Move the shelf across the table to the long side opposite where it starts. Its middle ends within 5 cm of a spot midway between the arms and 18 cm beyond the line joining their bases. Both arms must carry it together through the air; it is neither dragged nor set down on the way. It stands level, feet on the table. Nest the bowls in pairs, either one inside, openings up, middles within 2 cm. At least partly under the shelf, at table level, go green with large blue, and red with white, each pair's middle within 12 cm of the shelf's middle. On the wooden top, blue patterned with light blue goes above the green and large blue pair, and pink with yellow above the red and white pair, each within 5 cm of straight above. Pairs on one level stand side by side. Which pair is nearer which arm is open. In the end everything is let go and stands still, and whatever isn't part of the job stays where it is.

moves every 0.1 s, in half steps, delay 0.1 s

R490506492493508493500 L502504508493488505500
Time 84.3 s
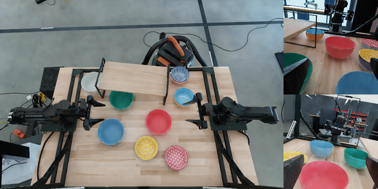C565 R551711325400496493493486599080 L447717326599512502504487401080

R482514481485516485500 L503508516484474511500
R470520471474530475492 L503510526473456516490
R462526465467536470492 L504510532467444519490
R459530457463542467488 L505514534464438524487
R456532452460542463493 L505514536464438524492
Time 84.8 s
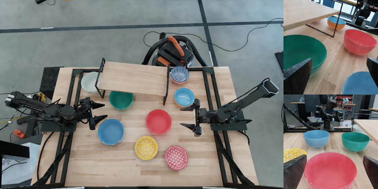C565 R545715318402516512513503599071 L447721332591529530538473411069

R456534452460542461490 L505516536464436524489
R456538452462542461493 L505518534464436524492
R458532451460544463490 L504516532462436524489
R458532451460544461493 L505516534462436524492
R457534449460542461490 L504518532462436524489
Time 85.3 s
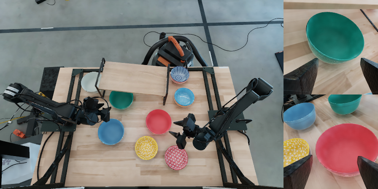C565 R534724306424555534553522582056 L447728341553561558584468456053

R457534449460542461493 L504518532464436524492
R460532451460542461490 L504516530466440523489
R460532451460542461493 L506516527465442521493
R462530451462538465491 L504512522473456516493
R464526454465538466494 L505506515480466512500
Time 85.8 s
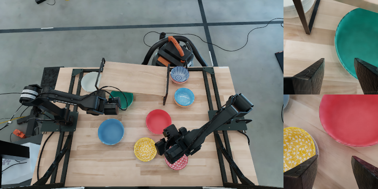C565 R524733294461586532585521548041 L447733349506585553598485514037

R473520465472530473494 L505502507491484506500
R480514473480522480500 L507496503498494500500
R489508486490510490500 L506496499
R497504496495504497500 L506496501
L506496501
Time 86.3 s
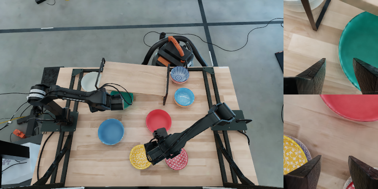C565 R519737288483596522596511527034 L447734350496588548596490526035

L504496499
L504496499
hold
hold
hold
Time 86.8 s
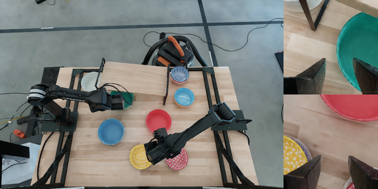C565 R519737287482596522596512527034 L448734350497588548596489526035

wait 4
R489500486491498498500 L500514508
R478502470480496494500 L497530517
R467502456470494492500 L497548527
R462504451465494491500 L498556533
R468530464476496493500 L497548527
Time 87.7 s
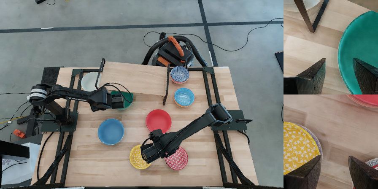C565 R514737281486599506596512527034 L447740354496588548596490526035

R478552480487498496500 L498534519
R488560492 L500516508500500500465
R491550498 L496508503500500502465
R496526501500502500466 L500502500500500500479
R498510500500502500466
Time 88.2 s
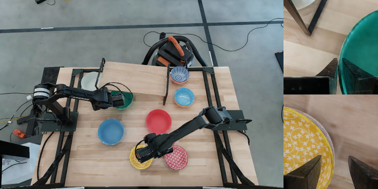C565 R510748277489599497596511527028 L447746357496588548596489526005

R498500502502500500479 L500490492
R500500500500500500494 L499478484
R498480500500500500494 L503476454
R500462502500500500494 L509478433
R500436498 L511482422
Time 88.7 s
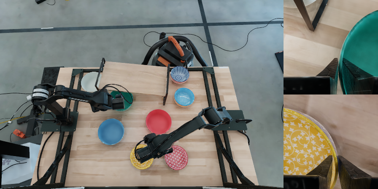C565 R510747277489599498596511527007 L447743351496588548596490526004

R502426500 L509484423498500500497
R500448498 L507490454
R500482500 L503496485
hold
hold
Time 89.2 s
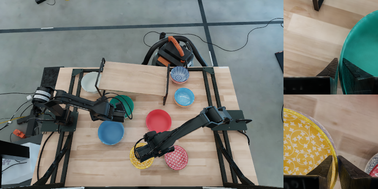C565 R510736277490599498596511527007 L448740340496588548596490527004

hold
hold
R522492500500496502494 L518478496502510498497
R550486504500492500494 L533460493502522498497
R585476505500486500494 L555432487500536500497
R605468505500482500494 L568416484500546500497
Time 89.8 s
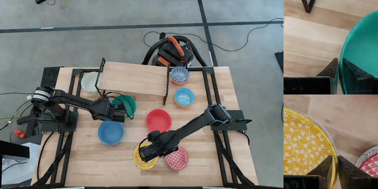C565 R517734278489599497595511530007 L453735339502588548598489517004

R622474506502482500494 L567412478502554500497
R628478507500484500494 L556418473502558500497
R622488506500484498494 L518448470502552500497
R607494507500482500494 L485476468500546500497
R576512505500484500494 L442516465500540502497
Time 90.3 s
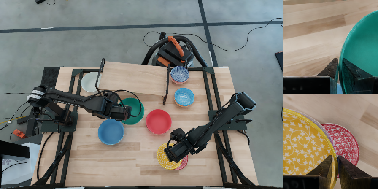C565 R546728279490599496589511545007 L464718333522588543596490472004

R556528503500488500494 L413536460500538500497
R527548503 L408542457500542502497
R511560502 L418536455500548500497
R500548502 L443534462500544502497
R500530500 L463536469500536500497
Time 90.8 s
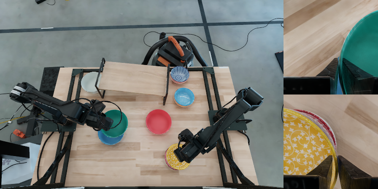C565 R556737280490599495586511550007 L445725323535588532579490440004

R500512500 L484550483500520500497
R502506502 L494564491500510500497
L499554496
L500534498
L500514498
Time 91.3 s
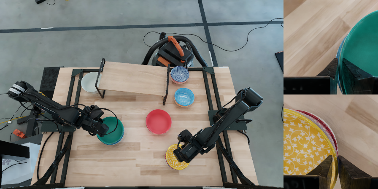C565 R556740280490599495586512550007 L441736320539588527571490430004

L500504500
hold
L498504498
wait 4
R500500500502498500516 L500502500500500500519
R500500500502498500516 L500502500500500500519
R502476502500500500513 L489482494500500500514
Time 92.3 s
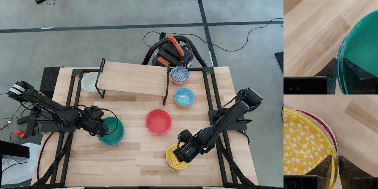C565 R556740280490599495586511551014 L441738320539588527571490430013

R505456503 L483458487
R497450517500504502500 L474448493498498500500
R493456534505506503500 L467450500498494500500
R476480566509512506500 L464470532496486499500
R464496587514516507500 L459490559494480499500
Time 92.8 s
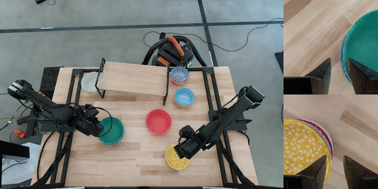C565 R555731285489599498587511548022 L435729320538589527573490432021

R455508613518522507508 L449506590492474502500
R449506622518522511508 L439510604491470504500
R453508622518522509508 L435510613491466504506
R454506615516522509500 L433508615490466502506
R465504589514518507500 L432510618490466502506
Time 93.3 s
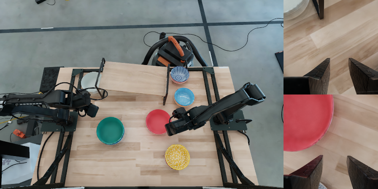C565 R544732313483598514594511533031 L421730343528592528588487454025

R473504567509512506500 L432508620490464502500
R486502531505504503500 L434506617491466504500
R494500511 L434508617491466504500
L438506610492468502500
L439506604494470501500
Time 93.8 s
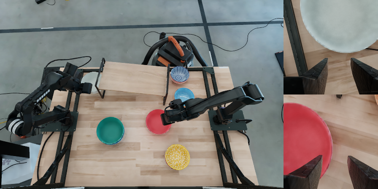C565 R540733324481596521595513527032 L405733370519595524598485484029

L453504581495476503505
L465502560496482503505
L486498531498492500500
L494500511
hold
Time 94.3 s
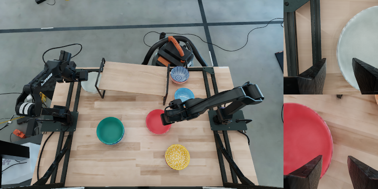C565 R540733324481596521595513527032 L397734385514596522599485501033

hold
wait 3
R496516503
R493530505
R488548513
R484556513
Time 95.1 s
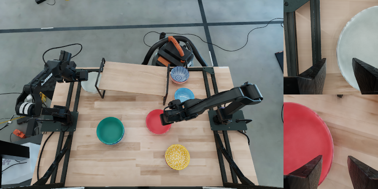C565 R539737325481596521595513527032 L397734385514596522599485500033

R488552511
R493536505500502500500
R496518503500502500468
R500508500500500500468
R500504502500500500480
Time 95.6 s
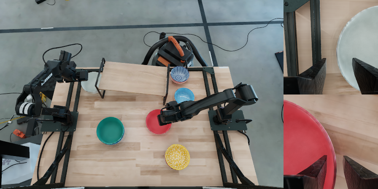C565 R536746327481596521596513526013 L397734385514596522599485500033

R502502502500500500495
R504484501500500500495
R502464500500500500495
R502440500
R500426500
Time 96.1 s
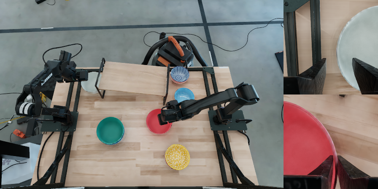C565 R537741327481596521596513526005 L397734385514596522599485500033

R498452500
R498482500
hold
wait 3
R483502485500494500496 L501514504
R465504468500486500496 L502526510
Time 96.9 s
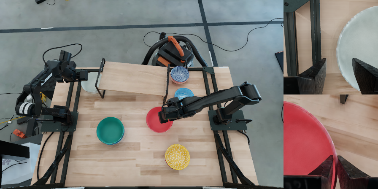C565 R536734326481596521595513527005 L397734386514596522599485500033

R440506447500478500496 L505546513
R421508432500472502496 L507556517
R411510420500468502496 L507550513
R406510417500466500496 L504536509
R403510415500466500496 L503518504500498500467
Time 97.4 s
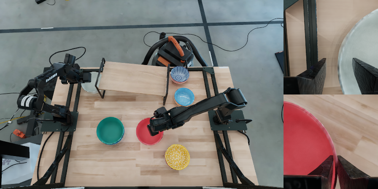C565 R519736311477596516588513546005 L399745389515596523599485500033

R403508413500466502496 L500508502500498500467
R409508420500470502496 L500500500502500500479
R416508427500472500496
R441522451500480500496 L493482493
R463534467500486500496 L488462490
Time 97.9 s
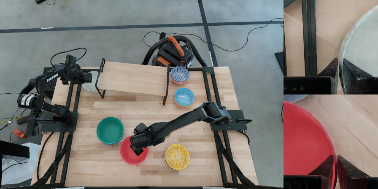C565 R497739292473596509572514568005 L399746389514596524599485501004

R485534485 L476438482
R493522493 L468430474
R500512500 L478454484
R500506500 L495484495
R502504500
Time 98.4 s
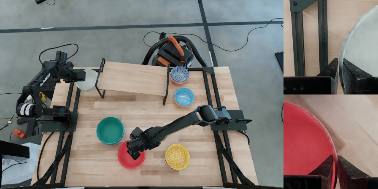C565 R493745289472596508569514570005 L393734385514596523599485501003

R502504502
R502504500
R502506502
hold
R502502500500500500518 L492480491500510500497
R500502502502502500518 L482462481498520502497
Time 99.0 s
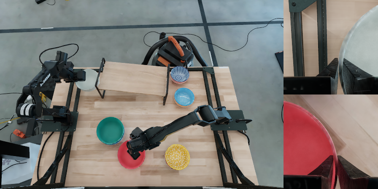C565 R493745289472596508570514570006 L393733385515596523599485500003

R508478498502500500514 L476436470500534502497
R511450496 L472422461500540502497
R531444504496500501500 L477424458500540502497
R547448509 L487436458500536502497
R578470521492498500512 L515464444500528500497
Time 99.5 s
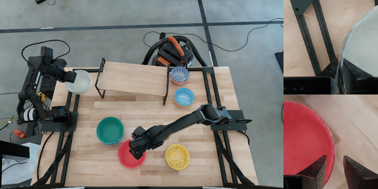C565 R498738289473596508569514571022 L388717377521596518595485471003

R600486529487496498512 L541484429500524500497
R620490529479496498516 L561500408498524500497
R631484525477496498509 L571500398498526498497
R639480501473494499508 L576502393498526498497
R639480480473494499500 L576502391498526498497
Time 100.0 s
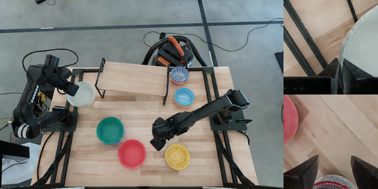C565 R526732295475596493568523570042 L400713356525596512585484450003

R630484466477496498500 L571502398498524498497
R573490479488498500500 L544500434500516500497
R569492478492498500500 L545500438500514500497
R546494487 L533500453500512500497
R549498482494500499500 L551498429498516498497
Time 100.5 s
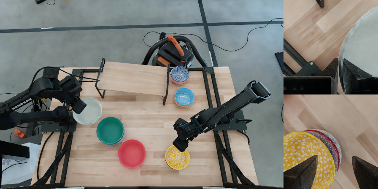C565 R550729289476595479566532568044 L414714336525596509576486436003

R548496484494500501500 L565498409498522500497
R536496487 L582498388498526498497
R511498496 L580498388500524498497
L581498386500528498497
L581496386500528498497
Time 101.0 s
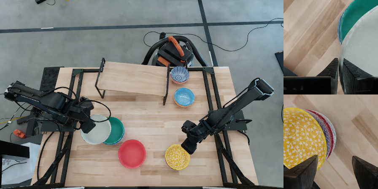C565 R558728287476594476566534567044 L431714313526597504562487422003

L580496392500526498497
L577496395500524498497
L570502421500524500497
L568504443500524500497
L584518483502530498497
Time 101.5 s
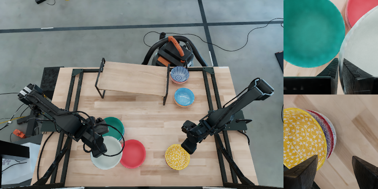C565 R558728287476594476566534567044 L449714289527596498543486411003

L602528508502538498497
L613536526502544498497
L619536525502546498497
L600544519502538498497
L580550513502530498497
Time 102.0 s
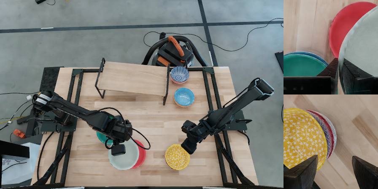C565 R557728287475594476566534567044 L475723292525596489511486402003

L544560504500516500497
L521562502500508498497
L504546499
L502530500
L500512500
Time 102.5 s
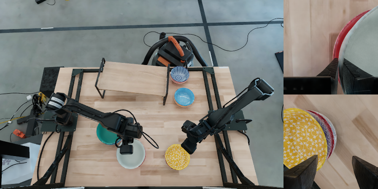C565 R557728287475594476566534567044 L482736293524596486501485401003

L500506500
hold
hold
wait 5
R493522493 L500500500500500500519
R487546486 L498500500500500502519
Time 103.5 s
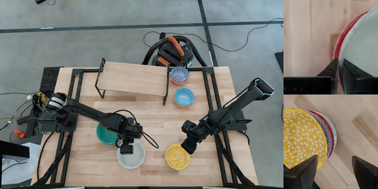C565 R557729287475594476566534567044 L483737293524596486501485401005

R478570480 L493478504500498500515
R475584476 L487454505
R477572478498502500500 L476442521
R484556483 L464446536
R492528491500502500460 L443464560500498502512
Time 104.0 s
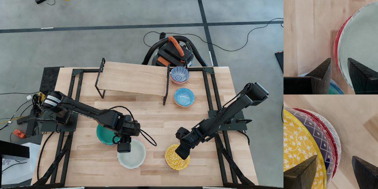C565 R552745282475594476566535567044 L479729296524596486501485401021

R498510498500500500460 L428478578500496502512
R500502502500500500469 L405490586496486501513
R500500502500502498477 L395492586492476500506
R503502504502502498478 L394502580492472500505
R500502502502500498478 L398510573492472500500
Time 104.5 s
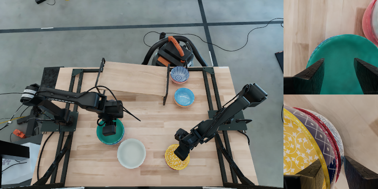C565 R551747281475593475566536566022 L458723315526595485513481403038

R502482502500500500479 L419514555494480499500
R502466502 L438512539494486499500
R498440502 L469506518498492500500
R496422499 L489502506
R498446498
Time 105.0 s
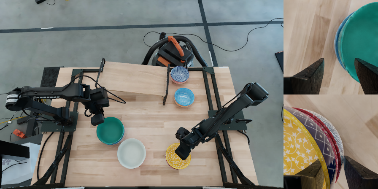C565 R552739281476594476566534567022 L443725325528595484526476406039

R500480498
hold
R498498498
R496498501
hold
R485500517500510500490 L507522496
R470500535500522500490 L517542495
R453506558500536500490 L525572491
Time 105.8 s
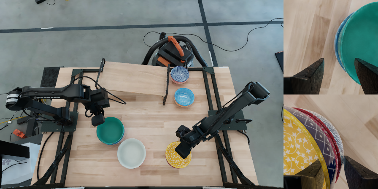C565 R550735283475594477569534564022 L444728324528595484526477406039

R442508575500544500490 L531584490
R431510583500550500490 L525574491
R426508586500554502490 L519554492
R423506585498554502490 L507528496500500500461
R423508585498552500490 L502510500498500500461
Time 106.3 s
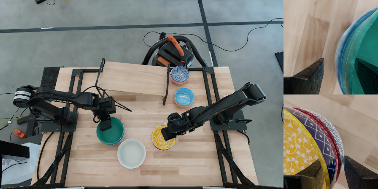C565 R534737302468594490589534531022 L449744322528595484526477406033

R421510585498552500490 L498502500498500500474
R417506584500554502490 L498502500500500500486
R420506579500550502490 L498502500500500500486
R421506575500548502490 L500500500500500500486
R442520557498536500490 L498482500
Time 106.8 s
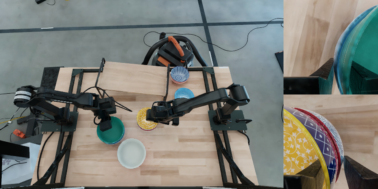C565 R514740323466594505593535489022 L449744322529594484526476407014

R461532538500524500490 L500462500
R483534518500510500490 L502438498
R491524508 L500426498
R498512502 L500450498
R500504500 L502482500
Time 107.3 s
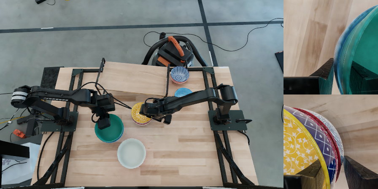C565 R507746329466594510591535476022 L449733322528595484527477406014

hold
hold
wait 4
R500500500500500500514
R500500500500500500514
R508478498500500500512
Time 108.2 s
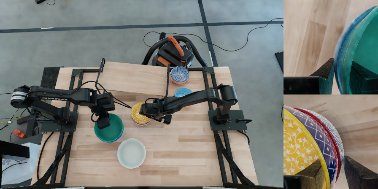C565 R507746329466594510590535476028 L449732322528595484526477406014

R520458496
R531430494 L514482507500496500490
R540418494 L528464517500492500490
R555434509 L552444526500486500490
R568460525500502498500 L569432529500482500490
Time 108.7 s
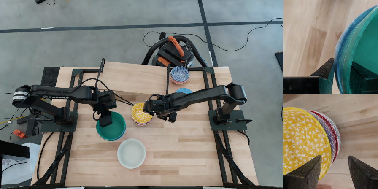C565 R513732328465593510590536476034 L453727324529595485530476407014

R591478549499504496500 L588430521500480500490
R608482562499504494500 L600436511500480498490
R616484579498506492500 L612450498500482498490
R617482583498508492500 L616460487500482500490
R607482597498512492500 L619476474500484500490
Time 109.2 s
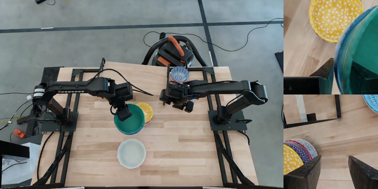C565 R537724343469594510590533472034 L478713327531594491544477413014

R598482603498512490500 L620484466498486498490
R588500613496514489500 L618498458498488498490
R579514619496514489500 L615504451498488500490
R573534618496514491500 L593528436500486500490
R568544617498514490500 L568548423499484496490
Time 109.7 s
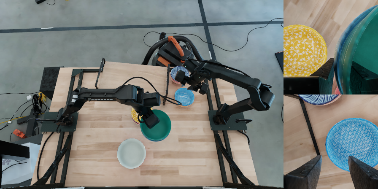C565 R559724370477597510588525460034 L507712317532594494554476419014

R540532567497508495500 L537536450499488496490
R515512522 L513512485
L499498506
hold
hold
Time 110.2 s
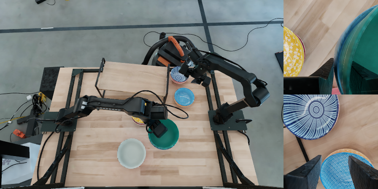C565 R566728382481598510587522456034 L514719310534594497559476423014

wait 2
R509514516500502498500 L501514484500498500490
R519522535 L502532467498494500490
R531534553499504496500 L503554442498488502490
R535538562499506494500 L504568430498484502490
R529534555499506496500 L505572425498486502490
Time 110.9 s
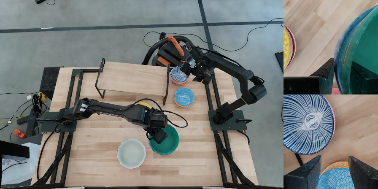C565 R570733389483598510586520453034 L514726302534594498563476426014

R523526544500504498500 L504574430496486503490
R513514524 L503564454498490502490
R505504507 L502554477
L500536492
L502526498
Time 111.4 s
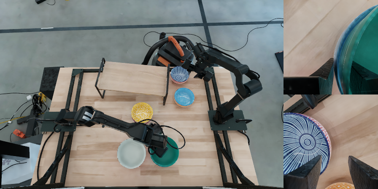C565 R574738396485598510585518451034 L515741290533595501569477432014

L500514500
L500504500
L498504500
hold
hold
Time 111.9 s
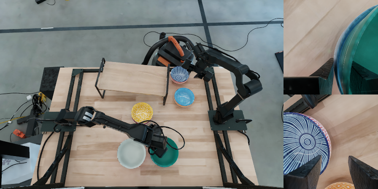C565 R575738396485598510586518451034 L515743290533595501569477432014

hold
R494514501 L500500500500498500517
R489526504 L500500500500500500516
R487544505 L492480500500500500514
R487554505 L484460499
R491548506 L473434497
R493536504 L465418501
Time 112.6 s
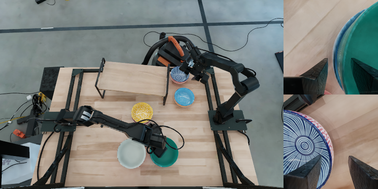C565 R572747397485598509586518451034 L513738289533594501569477432029

R496516503500500500466 L456430523498498498500
R498506500500500500466 L450448545498496498500
R500500500500500498478 L435464574500494498505
R498500500500500500494 L427464592499492496505
R500482502500500500494 L420468600497492495506
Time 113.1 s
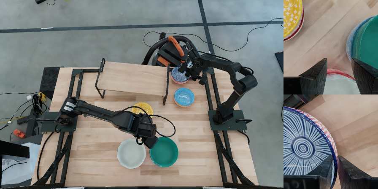C565 R571750397485598509586518451007 L500722300535594501571474434032

R500462500500500500494 L420466602496492493500
R498438502 L417468602496490493505
R500426500 L417468602496488493500
R498450502 L417468602495488493505
R498482500 L417470602494488491500
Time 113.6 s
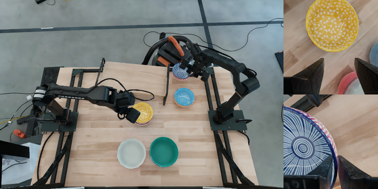C565 R572739397485599509586517451007 L480713326541591501575467442040

L417472602494486489500
L417474604494482489500
L415476603491480487500
L414480601491480484500
L414486601488476480500
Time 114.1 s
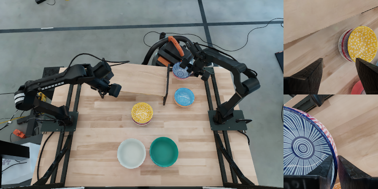C565 R571738397485599509586517451007 L459705352550586502578455457042

L414492601487472478500
L414498599485470478500
L412500599487470478500
L415508595488474482500
L420514588489478484500
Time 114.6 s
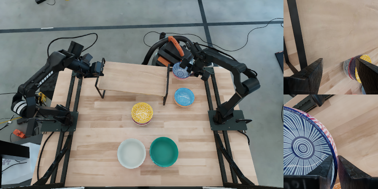C565 R571738397485599509586517451007 L438703377565575508575436483042

L439518563494488489500
L454520546497492495500
L476514523
L491504508
hold
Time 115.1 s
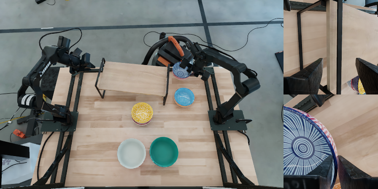C565 R571738397485598509586517451007 L426706390570571511572431492042

hold
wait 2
R506486480500498500494
R511472461500494500494
R514464438500478500494
R516464425500464498494
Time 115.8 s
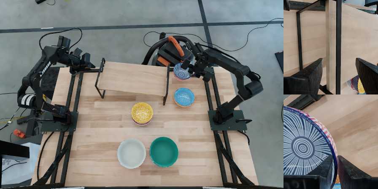C565 R573734392485598509587517454007 L426706390570571511572431492042

R512480418500450498494
R509494414500444498494
R509508411500452500494
R508514409500464500494
R508532427498478498494
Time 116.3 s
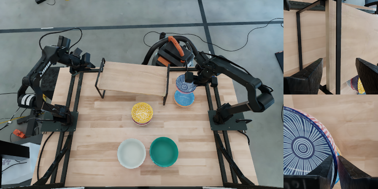C565 R576731371483599502598517492007 L426706390570571511572431492042

R506544448498484498494
R503554475500494500494
R500558492
R500544500
R500530500
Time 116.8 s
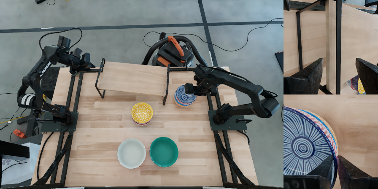C565 R577742362483599500599517500007 L426706390570571511572431492042

R502514500
R502506498
hold
hold
hold
R502502498
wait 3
R502502498500498500516
R502502498500498500516
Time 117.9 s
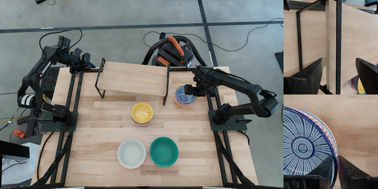C565 R577744362483599501599517500007 L426706390570571511572431492042

R504478499498500500513
R509454502
R495436507499500506500
R478430515499500515500
R445426529495500527509
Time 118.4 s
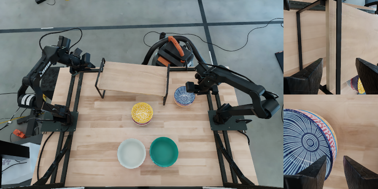C565 R576735363480598500598520500021 L426706389570571511572431492042

R420428538491500536509
R403424546490500543513
R400420549489502545508
R405422546490502543510
R413428542492502540506
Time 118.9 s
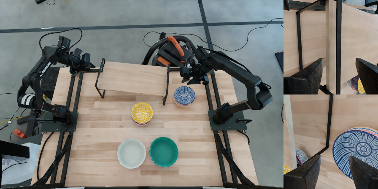C565 R555717373450586492586550495038 L426706389570571511572431493042

R431442534494502532507
R448456525495500524500
R474478513496500511500
R493492504
hold
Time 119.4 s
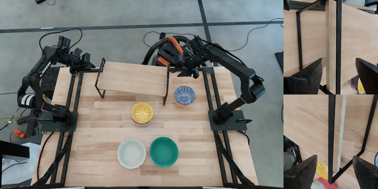C565 R542706380433573489574566491046 L426706389570571511572431493042

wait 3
R487510498 L513512504
R475522497 L525524505500502498500
R466530495502498502500 L534532505
R462534495 L534532507
R467530496 L530528506
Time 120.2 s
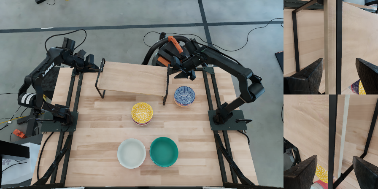C565 R537711379433573489574567492046 L431711390570570510571430492042

R475524497 L523524504
R481520498 L519520502
R481520498 L517518503
R490512500500500500460 L511512502502500500460
R496504501500500500460 L502506502502500500460
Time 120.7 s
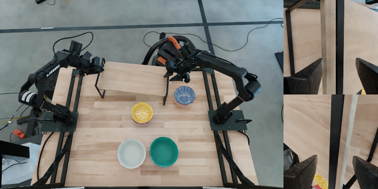C565 R531716378433573489574567492039 L437716391570571510571430492036

R500500500498502500467 L500500502500500500471
R500498502500500500487 L502498500500500500491
R502504500500500498491 L500500500500500500491
R500500502500500500491 L498500500500500500491
R502494500500500500491 L500492500
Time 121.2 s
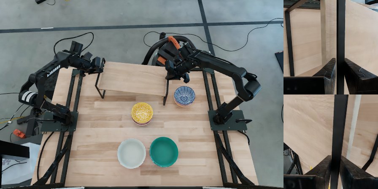C565 R531716378432573489574567492010 L437717391570570510571430492009

R500484500 L500482500
R500470500 L500468500
R500456500 L498456502
R500458500 L498458502
R500466500 L498466500
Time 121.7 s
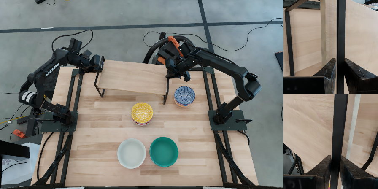C565 R531711378433573489574567492010 L437711391570571509571430492009

R500480502 L500482500
R500490502 L500492502
R500496500
hold
L498496502
R500494500 L498496500
R500496502 L500496502
R500494500
R500494500 L498496502
hold
R500496502
hold
R503486493 L500486492
R503474485 L501474485
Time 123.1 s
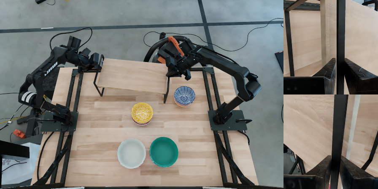C565 R531708378433573489574567492010 L437708391570571509571430492009

R506456470 L506458468
R509444462 L508448458500498500491
R513440444500498500491 L509442435
R516440427 L513440420500496500491
R518450417498496502491 L515452403500496498491
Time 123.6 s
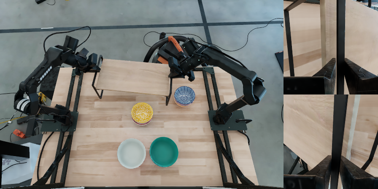C565 R533697368433573488574567493010 L439697380570571510571430492009

R519462411 L516464397500496498491
R520476406498496500491 L517480393498494500491
R519486402 L517486391
R519490402500496500491 L517492391498496498491
R520490404 L517492393498494498491
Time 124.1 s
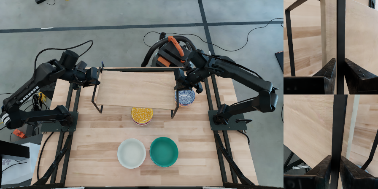C565 R538690345434574486575566495010 L443690354569572512573431495009

R522488404498496502491 L517490391
R520490404 L516490389498496498491
R520488404498496502491 L517490391498496498491
R519488402 L517490393498494500491
R521488402498496502491 L517492391
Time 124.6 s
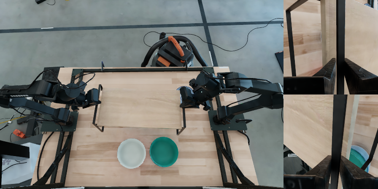C565 R543688321435574484575566499010 L448688326568572516573432497009

R521488402496496501491 L517490391498496498491
R521494402 L517500391498496500491
R521502402496496503491 L517504391496496501491
R520524408 L516524397
R519540413498496500491 L515542403498496500491
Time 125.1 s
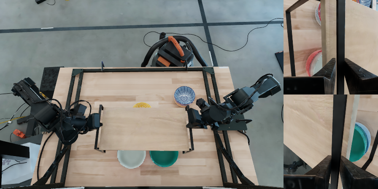C565 R548689297434573482574567501010 L453689299567572519573432499009

R516556425 L513560420
R512562438 L510564437
R510566447 L507566445
R509564451 L508564449498500500491
R507558464496498501491 L507560462
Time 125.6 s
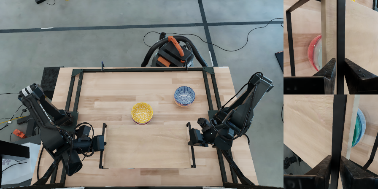C565 R551704281434573482574567502010 L456704282567572520573432500009

R505556476 L503558473
R504542487 L501544485
R501528494 L499532494
R501518496 L498522498
R501514496 L498516498
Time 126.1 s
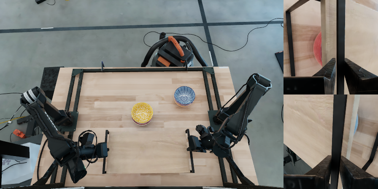C565 R552715278434573481574567502010 L457715278567572520573432501009

R502506498 L497508496
R502504498 L498504498
R502504498
hold
R502504498
R502504498
hold
R502502498500500498525 L500500498500500500525
R502502500502500498525 L500498498500500500525
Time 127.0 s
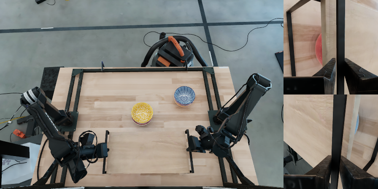C565 R551716277433572480573568501012 L456717278567572520573432501011

R517486505500500498520 L483484495500500500520
R529466511 L468468492
R535462534502500498500 L476458511498498502500
R537466552503502495500 L492460532497496505500
R534482587504502491500 L521464565494496509506
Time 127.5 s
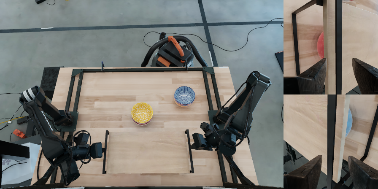C565 R558712281436574480575566502034 L452711278566572520574432502033

R531494612506504489500 L540466590493496514506
R526508629509504484505 L553468614491494516508
R527514633511504482505 L555470620491492516505
R525524636510506480505 L547488603491494514505
R527530633510504478500 L537504582492496512500
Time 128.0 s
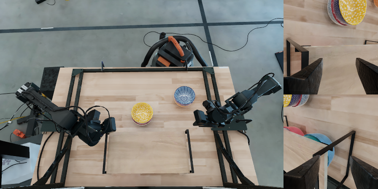C565 R565712310446583487584555502039 L462703302555582517582443511043

R528536631510504478500 L539542574493496514500
R532536628510504480500 L546570575491494514500
R536544627510504480500 L549590572489492516500
R540548627510506480500 L549596570489492518500
R542550616509504482500 L540580555491494516500
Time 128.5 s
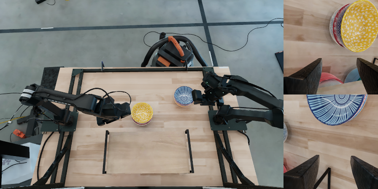C565 R573721342461592496592539502040 L473718321543590511587456521045

R542550606507504484500 L531560541494496511500
R533540581508502488500 L514530520497498505500
R524530560504502491500 L505510507
R512514530
R506504511
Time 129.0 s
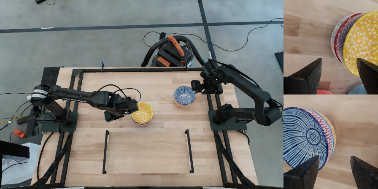C565 R581732362472596499596528501040 L478728327537593508589463525045

hold
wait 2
R494518501 L509522504
R486538503 L520544506
R480562500 L528570509
R476574501 L535582509
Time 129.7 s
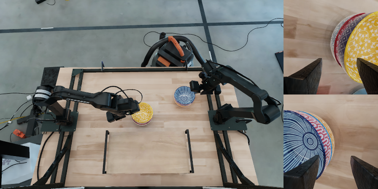C565 R579737363472596500596528501040 L480734328537593508589463525045

R479566498 L530572506
R484548499 L524554505
R492524500500500500460 L513526504500500500460
R498508500502500500460 L504510501500500500460
R502502500502500500473 L500500500500500500468
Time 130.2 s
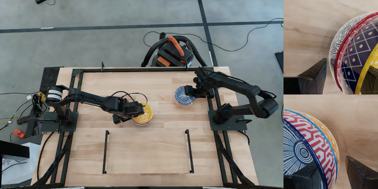C565 R575749363471596500596529501022 L485747329537593508589463525030

R504504499500502498484 L498500502500498500473
R504504499500502498484 L500500500500500500473
R504502497498500498485 L500500500500500500473
R504484497 L500480500
R504464499 L498462500
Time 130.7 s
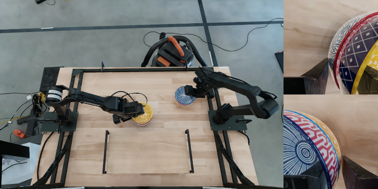C565 R575748363471596500596529501016 L485747329536593508589463525027

R502442500 L500438500
R496424503 L500424500500500500477
R496450501 L502446500500500498477
R498480500 L502478500500500498477
L502496502
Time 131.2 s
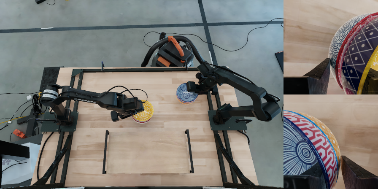C565 R576737363473596500596527501015 L484735329535593508590464525024

L504496499
L504496499
L504494501
L502496500
hold
hold
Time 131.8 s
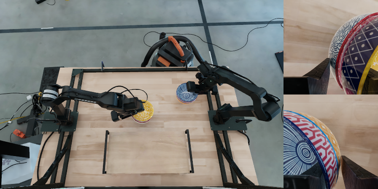C565 R576737363473596500596527501015 L485735330535593508590464525024

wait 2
R490486480 L496476493
R478470460 L495450487
R464450432 L488416470500504498490
R458438415 L482398461500508498490
R452432402498496500490 L476396442500518500490
R451430398498494500490 L474402430502526500490
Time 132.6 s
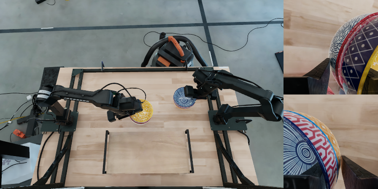C565 R568726349473596500596527502015 L483718323536593507591463521024

R449432396498490502490 L469428416502538500490
R449436396500488500490 L467452409500546500490
R449442396500482500490 L471484406500552500490
R447448396500478500490 L473500407502556500490
R447464398500468500490 L476510411502554500490
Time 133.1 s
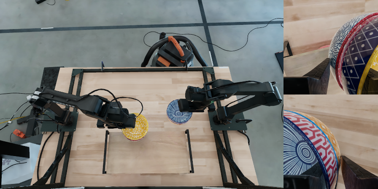C565 R555710323472596497595528513015 L475705301536593493592463487024

R445478399500460500490 L481510414502550500490
R447490396500458500490 L486508429500540500490
R444494393500462502490 L491502445500532498490
R453500397500472502490 L500508467500518498490
R459502406500480502490 L505518483500506500490
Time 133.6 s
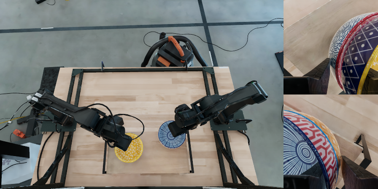C565 R542706297475596488586528543015 L471707284532593481581463455024

R471518435500488500490 L505524493
R482534459 L502524498
R491536484 L500518500
R497526495 L498512500
R500512502 L498510502
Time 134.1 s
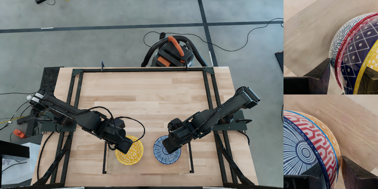C565 R536712284476596485583528549015 L472709282534592480580461455023

R500504502 L498510502
R500506502 L498508500
R500504502 L498508500
R501504504 L498508500
R500504502 L498506500
R500504502 L498504500
L498504500
R500504502 L500506500
R500504502502500500516 L498506500500500502514
R500502500502500500516 L498504500500500502513
R507480505502500500513 L493486504500500502511
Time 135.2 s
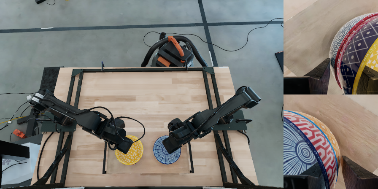C565 R536712284475596486583529549022 L472710282533592480580462455028

R512454508 L485466507
R519436513 L478440511
R522434516 L473426516
R519468533500498500515 L467434507500504498517
R516504548500498500515 L464452495500506498517
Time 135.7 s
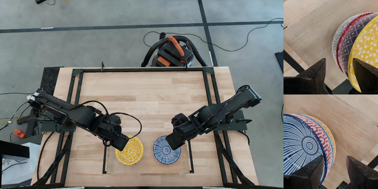C565 R540702288475596487583528549032 L468699285532593480581463454037

R513542567500500500532 L462478481500510500539
R514556581500500500524 L462494473500512500530
R511552573500500500526 L474502481500508500518
R507540558500500500514 L491498494
R506520527500500502508 L501496504
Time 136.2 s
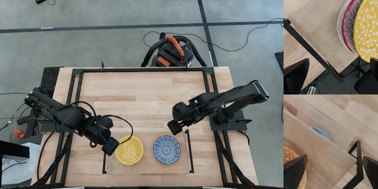C565 R543711305476596487583528549075 L460695280530593478577463448079

R502506508
hold
hold
hold
hold
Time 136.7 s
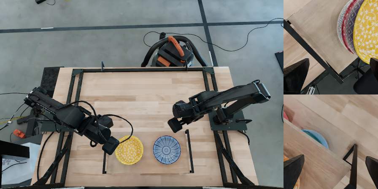C565 R544713307475596486583528549079 L460695281530593478577463448079

hold
hold
hold
hold
hold
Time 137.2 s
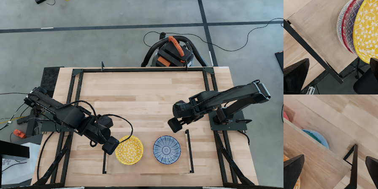C565 R543713307475596486583528549079 L460695281530593478577463448079

hold
hold
hold
hold
hold
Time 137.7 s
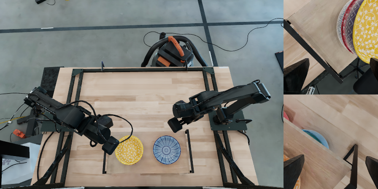C565 R543713307475596486583528549079 L460695281531593478577462448079

done
